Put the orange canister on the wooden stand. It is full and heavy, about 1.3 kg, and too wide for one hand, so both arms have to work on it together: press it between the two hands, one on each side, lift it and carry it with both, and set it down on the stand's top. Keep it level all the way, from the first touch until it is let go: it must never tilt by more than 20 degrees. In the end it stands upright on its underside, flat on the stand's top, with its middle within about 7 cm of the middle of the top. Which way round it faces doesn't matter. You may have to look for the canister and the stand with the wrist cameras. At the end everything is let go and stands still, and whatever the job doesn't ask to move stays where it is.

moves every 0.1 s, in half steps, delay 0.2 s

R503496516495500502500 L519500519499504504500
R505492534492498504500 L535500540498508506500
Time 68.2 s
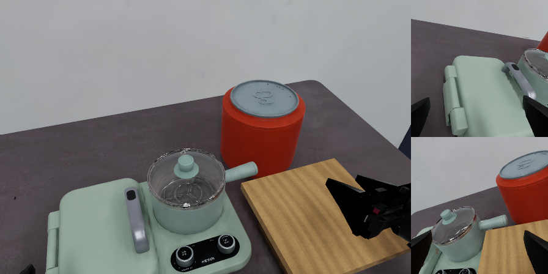C540 R550584326442516580577544547088 L435597295504532595596471505088

R503488544490494505500 L542492553499508508500
R502486543489492507500 L543482558501508509500
R503486544491492507500 L543480558504508508500
R505488544492494506500 L542482560504508508500
R507488547492494506500 L546482561502510507500
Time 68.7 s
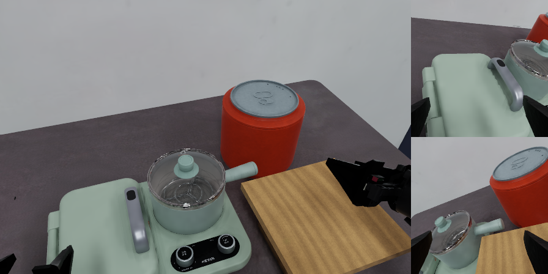C540 R552582337440521577574552543088 L446597307512536593597477497088

R507488547492496506500 L547482559501510509500
R508490548492496506500 L547482557503512510500
R508490548492496506500 L547484559501512509500
R510490548492496506500 L547484559502510507500
R510492548491496507500 L549484558502510507500
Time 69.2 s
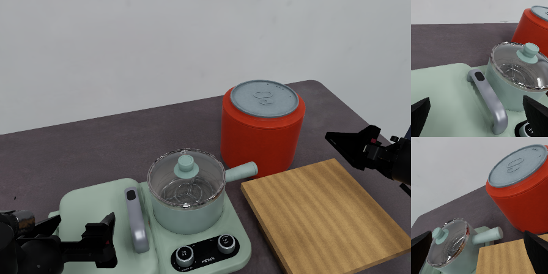C540 R554581347438525574571558540088 L457595320518538591598482488088

R510494548491496507500 L549486558501512509500
R508494548491496507500 L547486557501512509500
R508494548491496507500 L549488558502512507500
R510496548491498507500 L552490557502514507500
R510498548491498507500 L552492557500514506500
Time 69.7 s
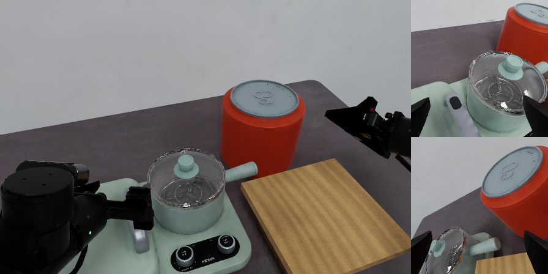C540 R556580359434528570567565537088 L468593333524540588597487480088

R510498550491498507500 L554494558500514506500
R510500550491496507500 L556498558499514508500
R510500548491496507500 L554502556499516508500
R510502548491496507500 L553506555497516508500
R510502550490498509500 L554510558497516508500
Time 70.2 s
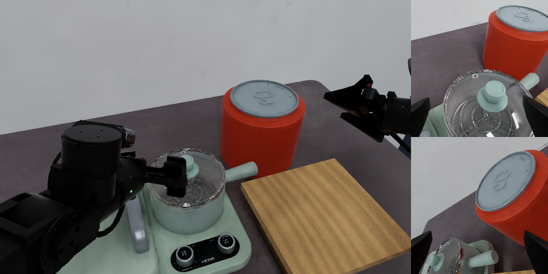C540 R559580372431530566562571532088 L482591349532541585595492469088

R508506548490498509500 L553512553497514508500
R508504548491498507500 L552516551499514508500
R508504543491496507500 L547516547499514508500
R506506536491496507500 L538518541497512508500
R505508527494498506500 L533516533498510506500
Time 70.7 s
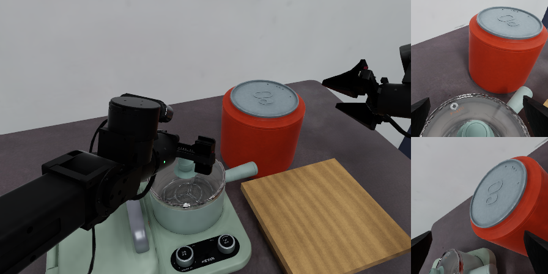C540 R560581382429531563558577528088 L492592360538543582592495460088

R503506520494498504500 L524516523499508504500
R504504518 L521516518499508504500
R503504516497498503500 L519516518499506504500
R503506514496498505500 L517516517499506504500
R503504514496500505500 L514516514497504503500
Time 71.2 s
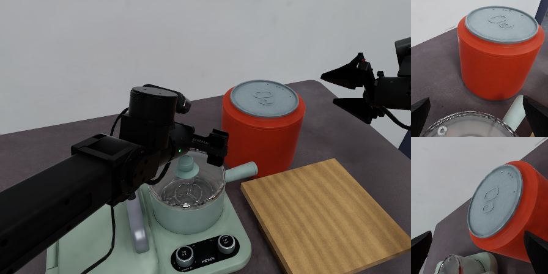C540 R561582387427531561556579526088 L497593366541544580589498455088

R503504514 L515516512497504501500
R503502514497498501500 L515516512497504501500
R503504514 L517516512499506502500
R502506507 L511514510
R501506503 L507512505
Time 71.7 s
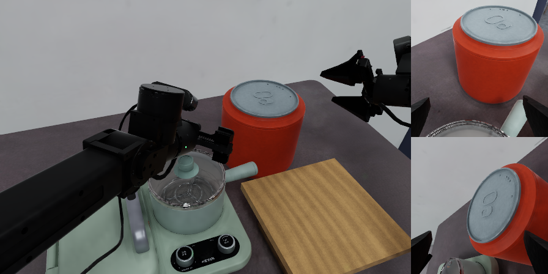C540 R561582390427531560554581524088 L500595369543545579588498453088

R501504503 L505510504
R501504503 L505508504
R501504503 L505508504
L505510504
L504508501
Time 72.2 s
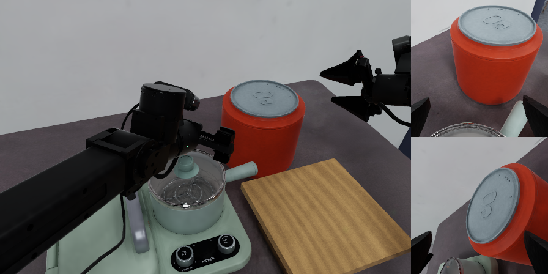C540 R561583390426531560554581524088 L500595369543545578588498452088

hold
hold
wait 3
R503512520494500506500 L505502510499502502500
R507522541490498511500 L510502519
R508534556486498514500 L513510522499506504500
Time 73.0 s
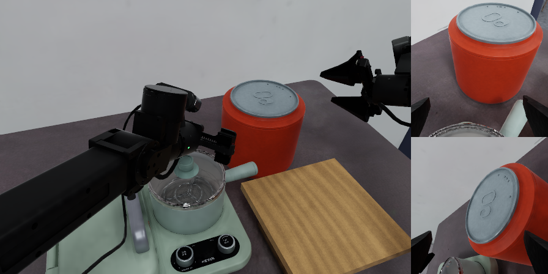C540 R562583391426531559553581524088 L501595370544545578588499452088

R507532562486496516500 L515514524499506504500
R503520546490498511500 L511512517499506504500
R501522545489498513500 L511514517499504504500
R501524556488496515500 L514514520499506504500
R498526546490496511500 L509516516
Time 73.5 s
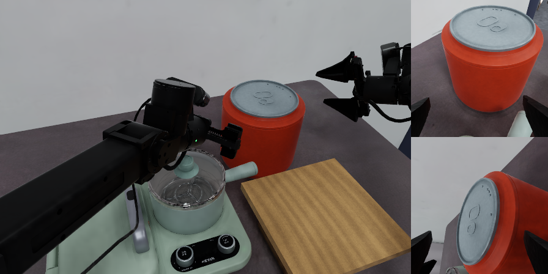C540 R564591406421529554543589516088 L505597376547545576585501448088

R495528545488496510500 L510520514497504501500
R491526554487494512500 L515518518499504502500
R491528542487496512500 L512516515
R488536540485496514500 L512520513499504504500
R484532552486494514500 L516520514499506502500
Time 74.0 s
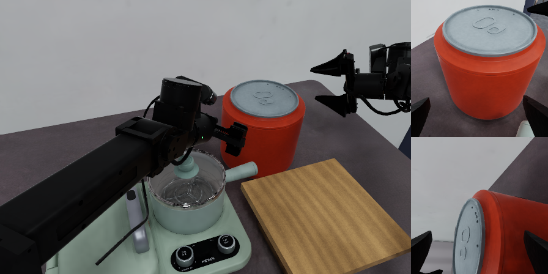C540 R563598416417527549535593509088 L508600380548545575584502445088

R485530541488494510500 L513520511499506502500
R480538538485494512500 L513522511
R476538544486494514500 L515518516499504502500
R477536534488496510500 L512518513
R470542532486494510500 L513524511497506503500
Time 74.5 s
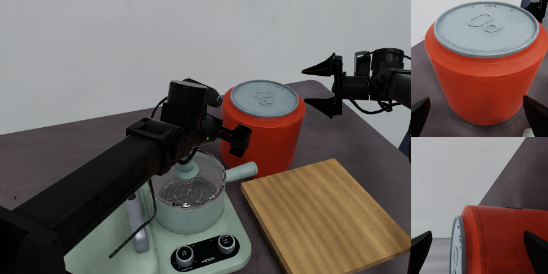C540 R560605427413523544526596503088 L512603384551544574582503442088

R466540537487494512500 L515524516499506502500
R469542527488494510500 L513522511
R463546521486494510500 L513526511499504504500
R461538520490494511500 L514520514
R462538516490494509500 L513520511499504502500
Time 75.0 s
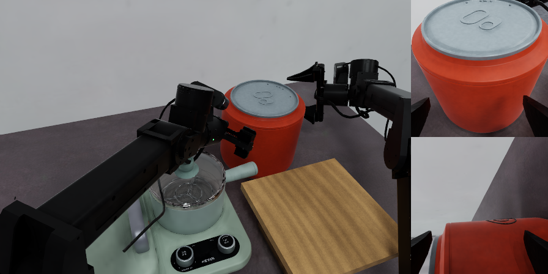C540 R553614434410520538519598495088 L515607387553545572579504439088

R466534511491496507500 L508526507495504502500
R474526508492498506500 L504526506494504504500
R481518506494498504500 L501522503494502504500
R484514496 L504518506495500502500
R485508488 L509514512
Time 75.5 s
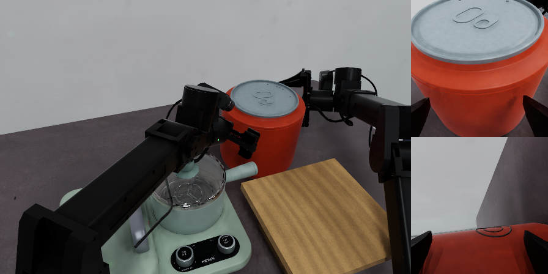C540 R546620436407517534514598490088 L518610389554546570577505437088

R488504492 L506512506
R487496495502498501500 L502514501
R485496495502496501500 L500510500
R487500495 L500510500
R484494492499494502500 L504504501500500500500
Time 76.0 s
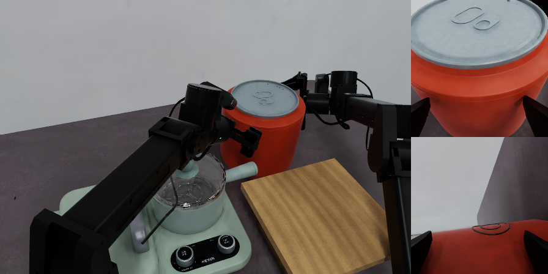C540 R544621435407516533514599490088 L519610391554546570577505437088

R479488488501492503500 L507498505505500498500
R483490489501492503500 L505498504
R483490489501492503500 L505498504
R481490487503492503500 L504498501
R479490486503492503500 L504498501
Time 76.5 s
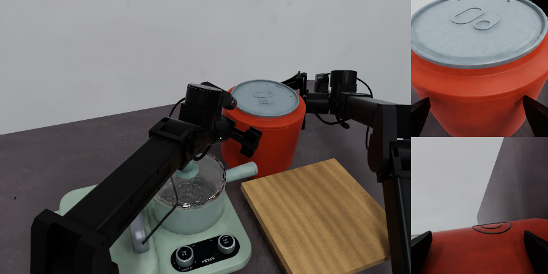C540 R544621435407517533514598489088 L519610391554545571577506437088

R479490486502490505500 L504498501
R479492486502490505500 L504498501
R479490486502490505500 L504498501
R481490487503490503500 L504498501
R481492487501490503500 L504498501
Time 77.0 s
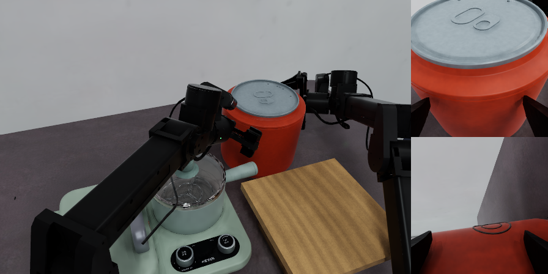C540 R544621435407517534514598489088 L519610391555545571577506437088

R481492487501490503500 L504498501
R481492487503490503500 L504498501
R483492488502492505500 L504498501
R483492488502492505500 L504498501
R483492488503490503500 L504498501
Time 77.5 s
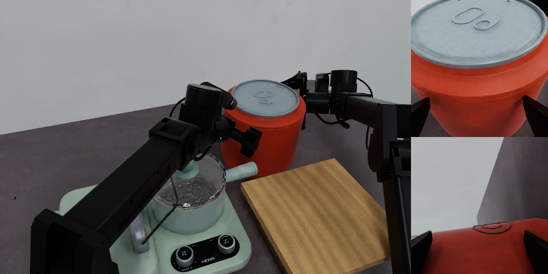C540 R544621435407517534514598489088 L519610391554545571577506437088

R483492488501490503500 L504498501
R483492488501490503500 L504498501
R481492487503492503500 L504498501
R483492488503492503500 L504498501
R483492488503492503500 L504498501
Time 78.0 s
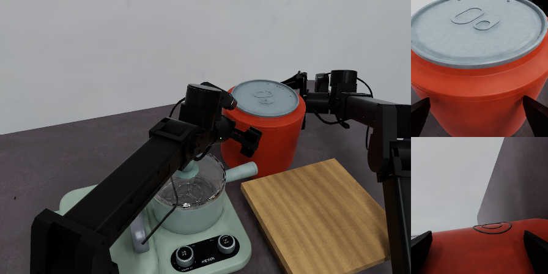C540 R544621435407517533514598489088 L519610391554545571577506437088

R483494488501490503500 L504498501
R483494488501490503500 L504498499
R483492488503490503500 L504498501
R468484478504486506500 L511472504510502495500
R454476469506480508500 L518446509519502490500
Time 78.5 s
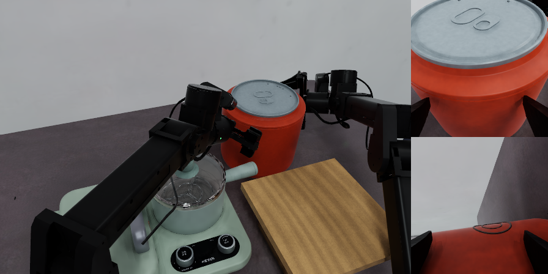C540 R544621435407517533514598489088 L519610391554545571577506437088

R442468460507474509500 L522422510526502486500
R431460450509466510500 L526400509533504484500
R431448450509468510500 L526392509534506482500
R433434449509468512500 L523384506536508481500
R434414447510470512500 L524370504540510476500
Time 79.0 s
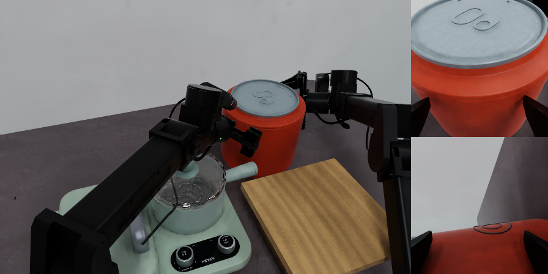C540 R544621435408518534514598488087 L519610392554545571577506437088

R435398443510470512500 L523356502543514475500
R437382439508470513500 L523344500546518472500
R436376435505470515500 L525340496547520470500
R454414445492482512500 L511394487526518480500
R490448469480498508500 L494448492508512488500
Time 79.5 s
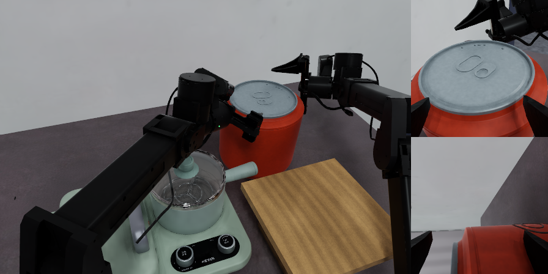C540 R538599430405512530514599504087 L523588392565518573573510432088

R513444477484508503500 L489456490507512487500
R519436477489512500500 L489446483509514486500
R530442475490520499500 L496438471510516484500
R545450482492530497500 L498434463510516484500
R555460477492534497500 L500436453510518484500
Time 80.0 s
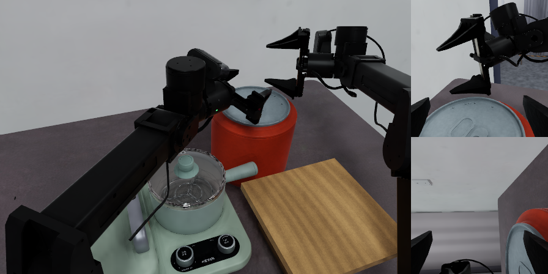C540 R534581418404509525509600498087 L524575388575502566565509425088

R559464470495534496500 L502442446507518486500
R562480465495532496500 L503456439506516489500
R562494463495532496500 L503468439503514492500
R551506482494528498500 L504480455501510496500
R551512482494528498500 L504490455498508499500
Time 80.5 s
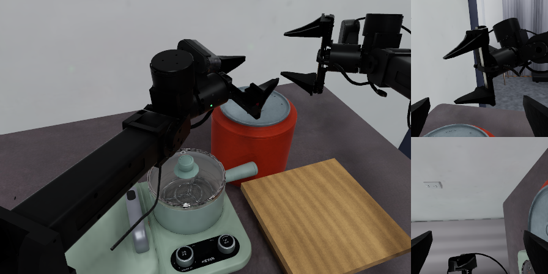C540 R541572404407509535509600497087 L525566377582491556557509418088

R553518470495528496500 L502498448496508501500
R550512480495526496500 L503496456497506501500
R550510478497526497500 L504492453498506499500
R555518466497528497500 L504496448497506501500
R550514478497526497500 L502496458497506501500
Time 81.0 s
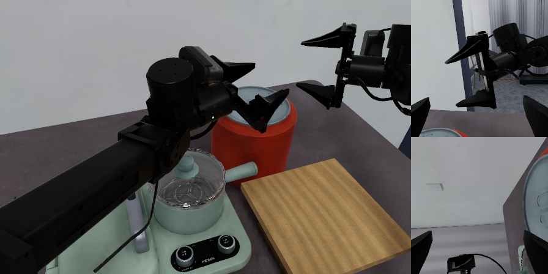C540 R547573393409510541508600494087 L527565366586490551552509415088

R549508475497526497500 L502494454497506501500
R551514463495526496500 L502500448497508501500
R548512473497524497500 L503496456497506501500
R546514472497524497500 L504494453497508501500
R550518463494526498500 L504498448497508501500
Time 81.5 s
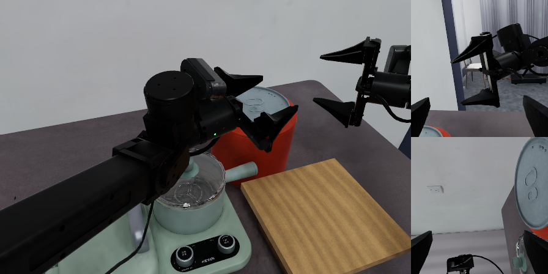C540 R553574379413510548508600494087 L530565353589490545546510412088

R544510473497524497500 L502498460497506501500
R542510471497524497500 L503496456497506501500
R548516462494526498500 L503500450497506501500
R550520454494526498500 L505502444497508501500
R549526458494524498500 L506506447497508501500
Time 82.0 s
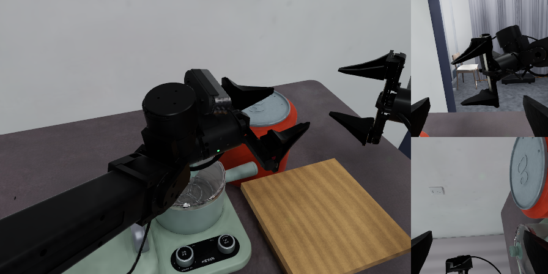C540 R559574366417509555507600494087 L532565342591490540541510409088

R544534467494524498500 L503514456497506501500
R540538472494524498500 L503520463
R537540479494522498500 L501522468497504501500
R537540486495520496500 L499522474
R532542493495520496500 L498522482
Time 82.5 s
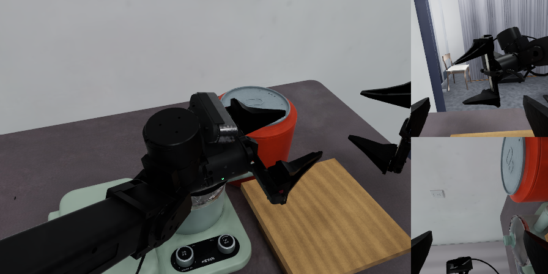C540 R564579356420509560506600493087 L534570332593490535536510407088

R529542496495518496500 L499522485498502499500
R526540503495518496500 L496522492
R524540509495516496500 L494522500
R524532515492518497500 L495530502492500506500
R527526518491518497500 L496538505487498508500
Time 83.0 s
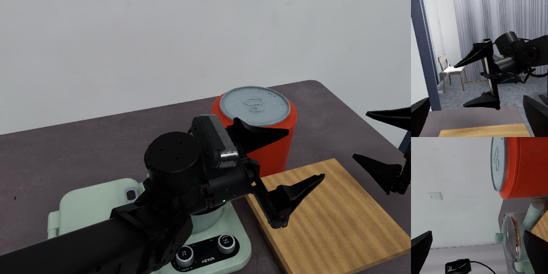C540 R565586352422509561505600492087 L534575329593489534535510407088

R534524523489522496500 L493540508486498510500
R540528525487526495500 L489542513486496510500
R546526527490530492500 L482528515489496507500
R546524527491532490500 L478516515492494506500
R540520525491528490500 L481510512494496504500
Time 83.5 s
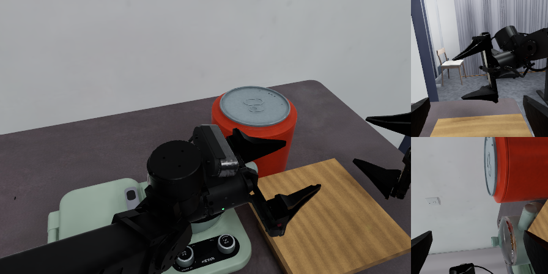C540 R568589354425511565504599489087 L534580329594494535535507407088

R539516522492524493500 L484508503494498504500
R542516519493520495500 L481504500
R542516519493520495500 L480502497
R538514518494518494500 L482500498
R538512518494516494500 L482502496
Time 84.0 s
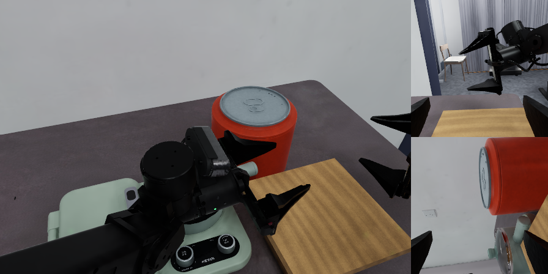C540 R572590356429513569506599487087 L530581330593495537537506407088

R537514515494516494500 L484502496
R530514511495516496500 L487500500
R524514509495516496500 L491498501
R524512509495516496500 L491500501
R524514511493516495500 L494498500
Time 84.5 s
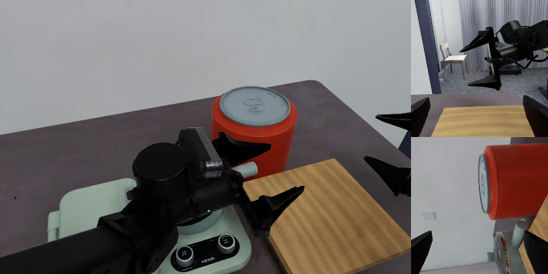C540 R574590357430513570506599487087 L529582330593495537537506407088

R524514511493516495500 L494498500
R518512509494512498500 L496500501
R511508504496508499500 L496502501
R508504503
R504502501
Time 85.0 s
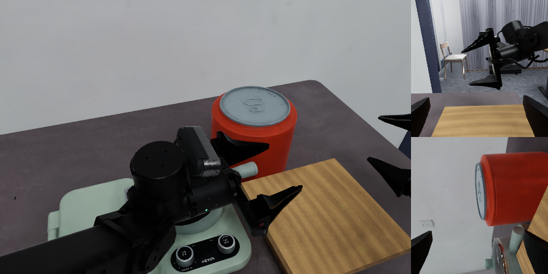C540 R576591358434516574507599485087 L528581330593496537537505407088

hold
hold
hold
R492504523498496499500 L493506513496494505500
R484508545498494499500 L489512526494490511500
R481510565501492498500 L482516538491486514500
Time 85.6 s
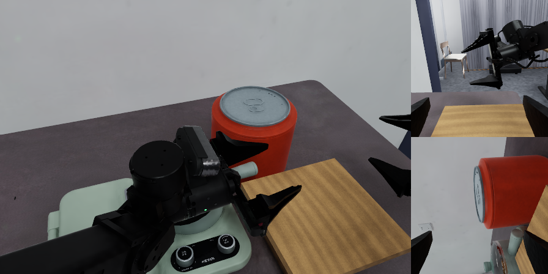C540 R576593361434517573507598483087 L527582331593499538538504407088

R483506572501492496500 L480518544489482517500
R484506569501492496500 L481520542489482517500
R484508569501494496500 L481522542489482517500
R483508572501492496500 L480524544489482519500
R486508569501492498500 L481526542489484517500
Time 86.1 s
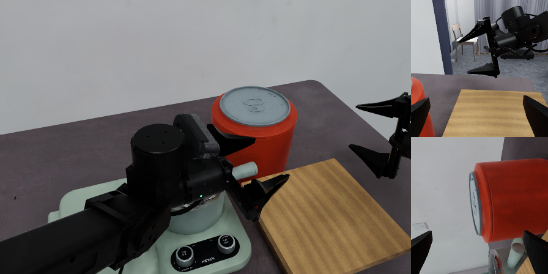C540 R572596375430519568510598482087 L524584338588511547547504412088

R486508567501492498500 L481530542489484517500
R483510570501492498500 L480530544489482519500
R483510566501492498500 L481526542489482517500
R483512566499490497500 L481528542489482517500
R481512570498490499500 L480530544487482519500
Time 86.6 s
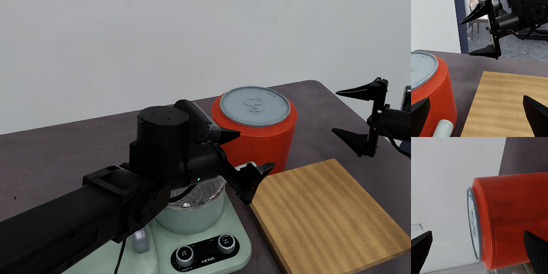C540 R568598394425521563513598483087 L519588348578528557558504419088

R482516563498490499500 L479530541487484519500
R477518564498490499500 L477530541489484517500
R474518567499490497500 L479534541489482517500
R471518562497490497500 L480532539489482517500
R468520559496490499500 L480534539489482517500
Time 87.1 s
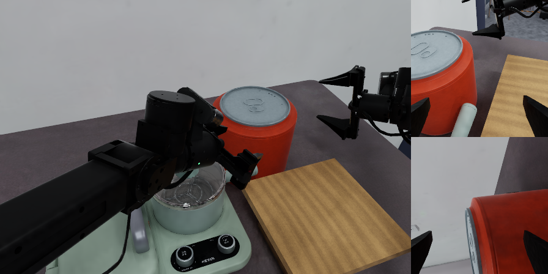C540 R563601408421522557514598483087 L515592356567540562566506425088

R463520561496488499500 L477536541489482519500
R463522557496488499500 L478536539489482517500
R460522547496490501500 L479538535489484517500
R460520541497490501500 L482536532490486516500
R462518535497492501500 L484534528491486514500
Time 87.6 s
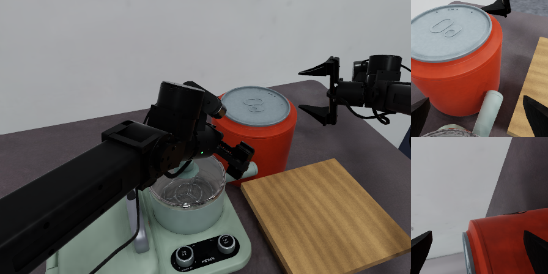C540 R555604423416523549517597483087 L510598365551554566575510434088

R468516529496494501500 L486530522492488510500
R478514520496496501500 L489524517495492507500
R481514517 L492522516495492507500
R483514513496496501500 L492520516496492505500
R483514513 L493520513496494505500
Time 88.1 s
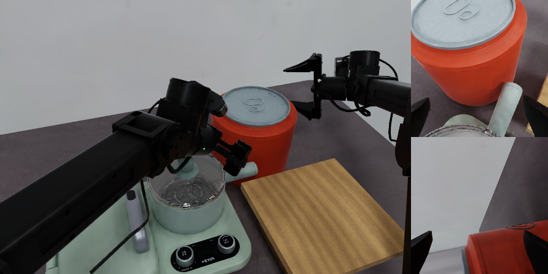C540 R549605429414523546517597483087 L508602369544560567578512438088

R484514509 L496518511496494505500
R484514509 L495516513497494503500
R484512509497496501500 L495518513497494503500
R484512509 L496520511497494503500
R490512505 L495516509
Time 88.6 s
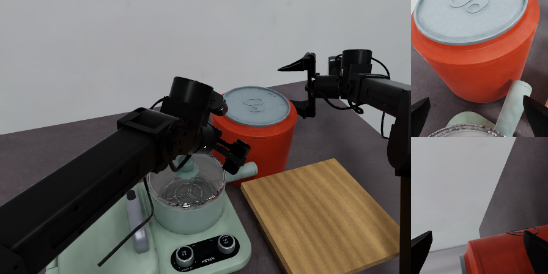C540 R546606431413523544518597483087 L507604370540562567579514440088

R493510502 L497512508
R496510501 L500508506
R496510501 L500508506
R496510501 L500510506
R497508501 L500510506
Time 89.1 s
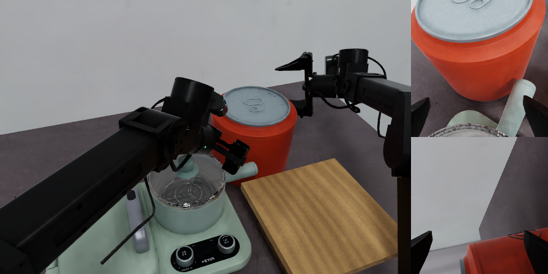C540 R545606432413524543518597483087 L506605371539563567580514441088

L501508504
hold
hold
hold
hold
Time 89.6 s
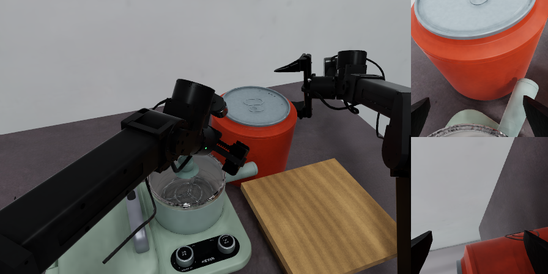C540 R545608432413524543517597482087 L506606372538563568580514442088

R488520498498496499500 L510502514499502496500
R479538494499490497500 L518506528496504492500
R471558492499486497500 L519522535493506489500
R469558491501484498500 L517532529491506488500
R477546494503488499500 L513530522493506491500
R482534496503490499500 L510526512492506493500
R486528497504492499500 L507524509492506493500
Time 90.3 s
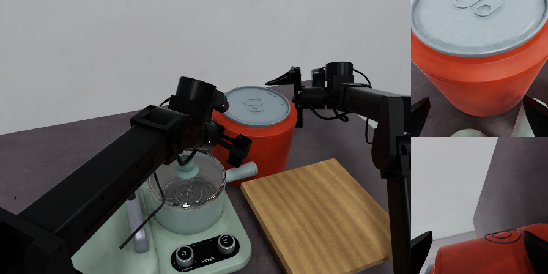C540 R538620430409525533520596482087 L510610380544562565580507440088

R491518497503494499500 L503520503493504495500
R490508492 L505514504494502500500
R490500488 L512506508
R493496491 L509508503
R491490495504498499500 L504508499497502501500
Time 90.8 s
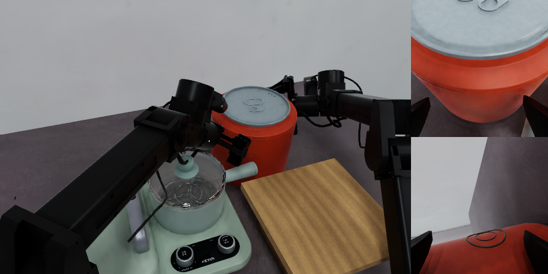C540 R536624429408526530521596482087 L511612383546563563579503439088

R489490494504496501500 L506504500500502500500
R489492494 L506504500
R486486491503494503500 L509496505505502498500
R481482487503492503500 L512490508508502494500
R481482487503492503500 L512490508508502496500
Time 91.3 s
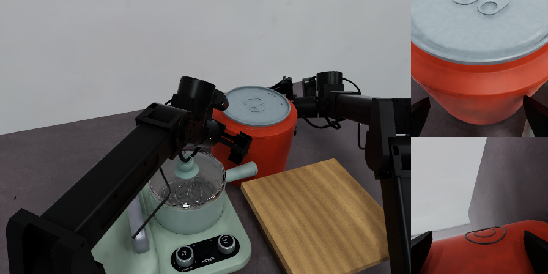C540 R535623429408525530521596483087 L511612383547563562578503438088

R482482485502492505500 L508490507507500498500
R482482485502490505500 L506490506507500498500
R482482485502490505500 L506490506507500498500
R482482485502490505500 L506490506507500498500
R480484484502490505500 L506490506505498498500
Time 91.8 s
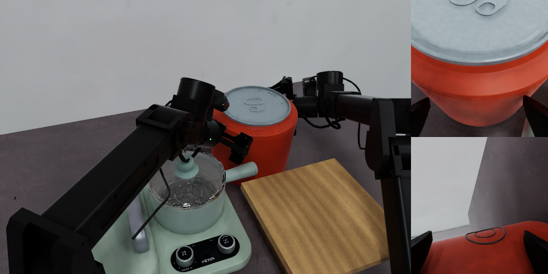C540 R535623429409526531521596483087 L512612383548562562578502437088

R482484485502490505500 L504490508505498498500
R482484485502490505500 L504490506505498498500
R482484485502490505500 L504490506
R484486486502490505500 L504490508
R484486486502490505500 L504490506
R484486486502490505500 L504490506
R484486486502490505500 L504490506
R484486486502490505500 L504490506
R484486486502490505500 L504490506
R484486486502490505500 L504490506
R468476476504484508500 L514462515515500493500
R455468467505478510500 L521434525526500488500
R441462458506474513500 L528408527536502483500
R430454447508468513500 L533382531542502479500
R432442452508468513500 L530374534545504476500
R433432455508470513500 L530368536547506474500
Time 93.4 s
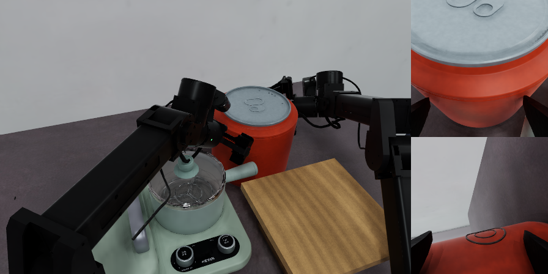C540 R535623429409526531522596483087 L512612383548561562578503437088

R435416462507472515500 L528354542553508470500
R433426455505470517500 L529360538551508471500
R433418455502470518500 L530352536553510470500
R434406453502470518500 L528344534555514466500
R433414450500468519500 L530350530552512468500
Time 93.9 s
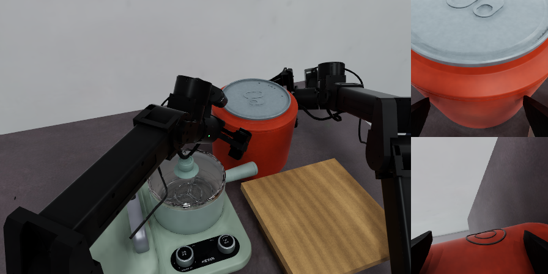C540 R536617432411527535524596486087 L512609386551556565577504436088

R432406448500468519500 L530346523554514468500
R432392440501468520500 L529342515555516466500
R431406437499468521500 L530352511549514469500
R431394433501468522500 L530350504550516467500
R429382430501468520500 L532350499551516465500
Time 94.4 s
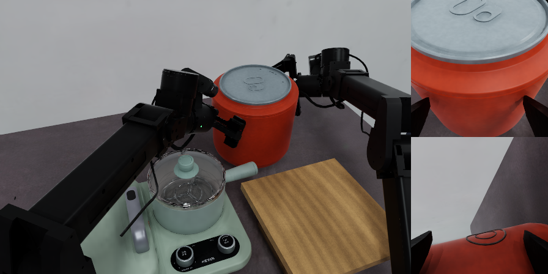C540 R537607434413528541524596485087 L511599390561541568574503432088

R428396429504466518500 L531366496546514472500
R426386427506464519500 L531366490544514471500
R430380417506466519500 L535368481543516469500
R427396419504464518500 L535384481539514474500
R429384415506464519500 L537382473539516474500
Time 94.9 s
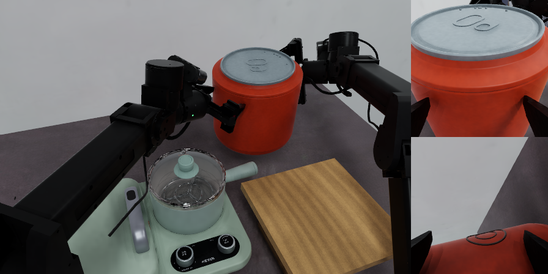C540 R539597434416528546522596482087 L511588391570522568570502428088

R423406419506462519500 L535404474530512481500
R433402402507464517500 L539400457532516477500
R431414407508462518500 L540416459527512484500
R439402397508466518500 L544404450531514479500
R448408384511466517500 L548414432528514482500
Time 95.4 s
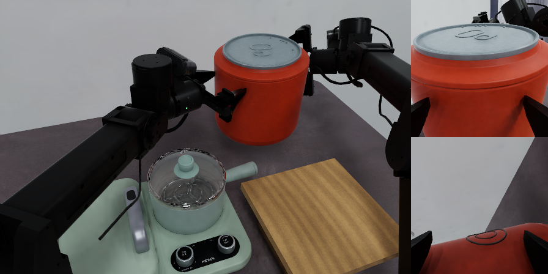C540 R542587428418528550520596479087 L511577388576504565565502424088

R457416372509468516500 L552420419525514483500
R453422388514466515500 L551430429522510487500
R457436389512466515500 L551442429519508490500
R459448383512466515500 L549452422515508493500
R458448392512466515500 L548450430515506493500
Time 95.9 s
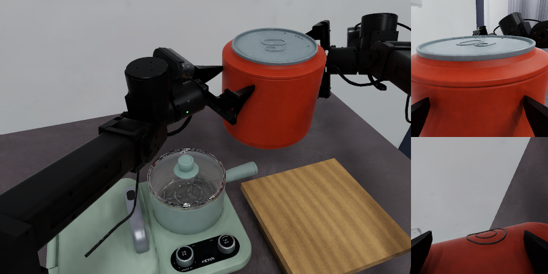C540 R548583414421528554519596477087 L515572376580496559560502420088

R462444393514466515500 L546446430517506493500
R465446385514466515500 L547448423517506493500
R462448393514464515500 L544448431515506493500
R466446392514464515500 L543446428517506493500
R468448387514464515500 L540448423517508493500
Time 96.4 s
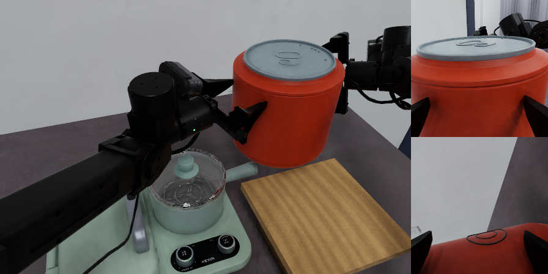C540 R555583401424529558518595476087 L519572364582496557557502418088

R466448394514464515500 L539446431517506493500
R469448396515466516500 L538446431517506493500
R474454389514468515500 L538450424515506493500
R470452400514466515500 L534448434516506491500
R471450403515468516500 L532446435516506491500
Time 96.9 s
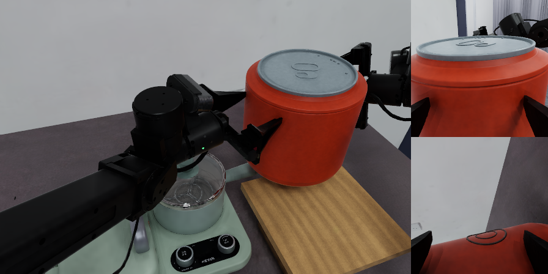C540 R560583388426529561517595475087 L524572352584496554554502416088

R476454394515470516500 L532448429516506491500
R471454409514468515500 L529448442516506491500
R471458415514468515500 L526450446516504491500
R473468410514470515500 L526458439514504490500
R479474405513472517500 L530464434514506490500
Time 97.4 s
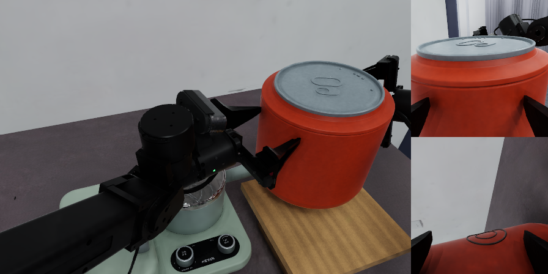C540 R565583377428528563516596475087 L528573342586496551551502414088

R478478413515474518500 L525466441517504489500
R475482423515474518500 L522470451517504489500
R474482431515474518500 L520468456517504489500
R470482441515474518500 L515466463517502489500
R468484446515476518500 L514468467517502489500
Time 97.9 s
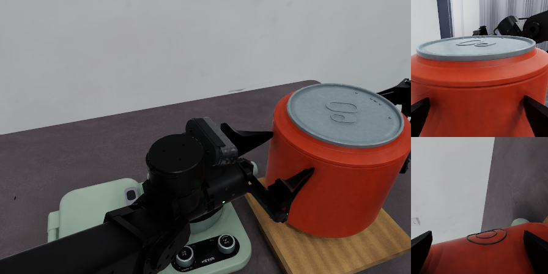C540 R570589365429529565516595474087 L532578332587496548548502412088

R465484456515476518500 L511466476517502487500
R464482464515476518500 L511464483517502487500
R466480471511478517500 L508474488512500491500
R469480474507482515500 L510490491505500498500
R476486479504486512500 L508502494500500500500
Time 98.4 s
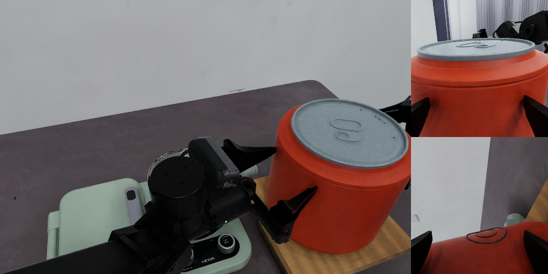C540 R570593362428527564514596475087 L532582329588494547547503412088

R483490483503490510500 L507514498497498503500
R493494491502494505500 L501510498
R499496496503496503500 L496508501
R501496496504498501500 L496508501495498502500
R507496498 L492508497495498502500
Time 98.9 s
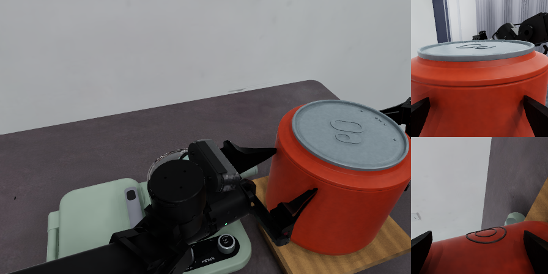C540 R570593361427526563513596476087 L532582328588493547548504412088

R512498502 L489510496495498502500
R518500504 L485508495
R524504509497506497500 L484504492
R529508513496510494500 L484500490
R531516513494514492500 L487502493
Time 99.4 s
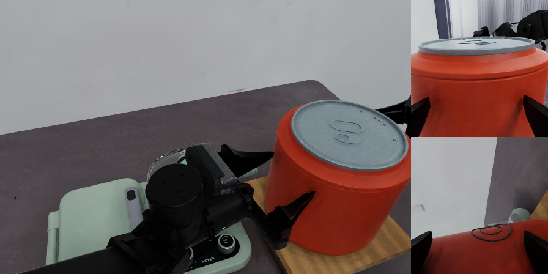C540 R570591361423521560511597480088 L531583328587494548549503413088

R529518513493514491500 L494502494
R526518511493514491500 L496502494
R524518509495514490500 L496502494
R524520509495514490500 L498504495
R526520511493514491500 L498504495
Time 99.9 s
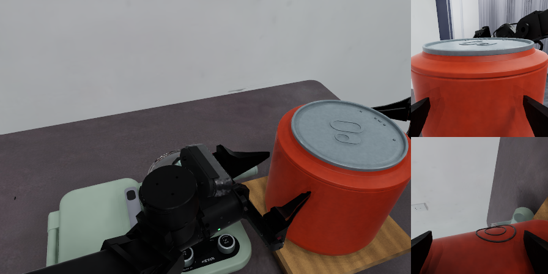C540 R570590361422520560511598481088 L530582327587494549549503413088

R520516509492510493500 L497504497
R513510505496506494500 L499504497
R508506503 L500504500
R504504501
hold
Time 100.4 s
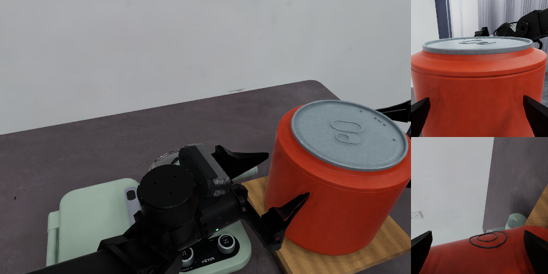C540 R573593363427525563513596477088 L529583327587495548548502413088

hold
hold
R514494507500508500500 L484494490
R526488516500518500500 L470490483
R533484520499522502500 L461484480
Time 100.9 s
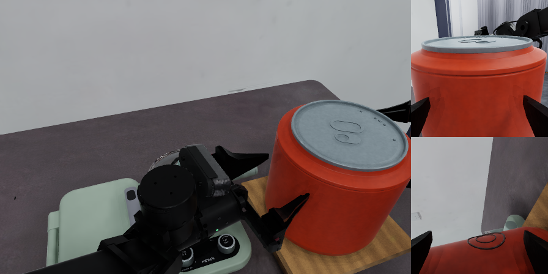C540 R575592363429525566513596477088 L527583326588496548548502412088

R531486520499520502500 L464486481
R528490516497518503500 L470490483
R523490513497514501500 L478492486
R517492511499512502500 L481496489
R514492509499510502500 L484496490
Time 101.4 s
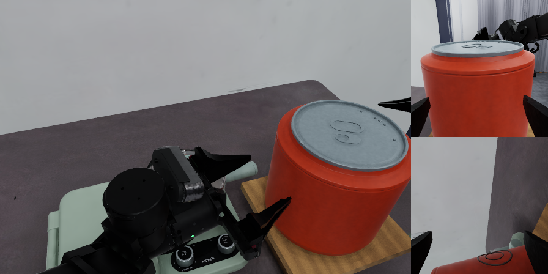C540 R581590367438526574510596475088 L520579322587495548548503413088

R514494509499508502500 L486496493
R512494508499508502500 L487496493
R513492507500508500500 L487496493
R513494507500508500500 L487496493
R509496505 L491498495
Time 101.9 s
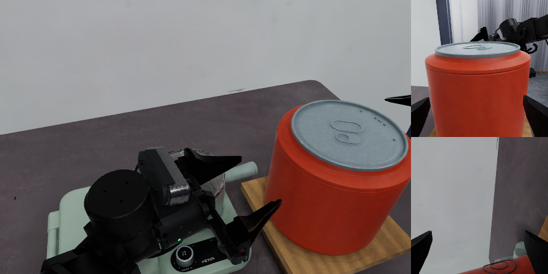C540 R584588369443525578508596475088 L517578320587495548548503412088

R503496503 L497500497
hold
hold
hold
hold
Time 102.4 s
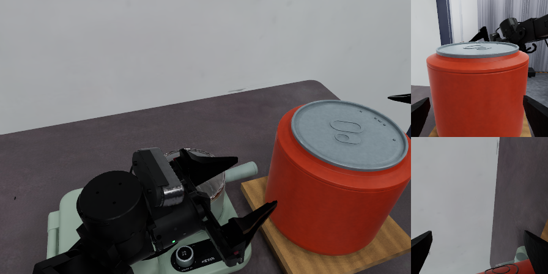C540 R585588369444525579508596475088 L516578320587495548548503412088

hold
hold
hold
hold
hold
hold
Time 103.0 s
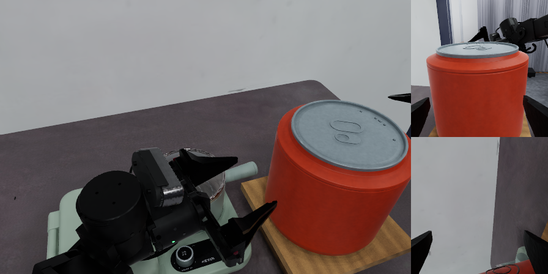C540 R585588369445525579507596475088 L516578319587495548548502412088

hold
hold
hold
hold
hold
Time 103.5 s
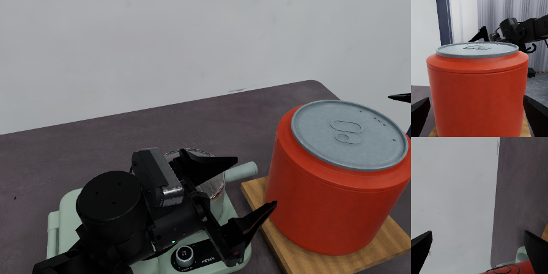C540 R585588369445525579507596475088 L516578319587495548548502412088

done
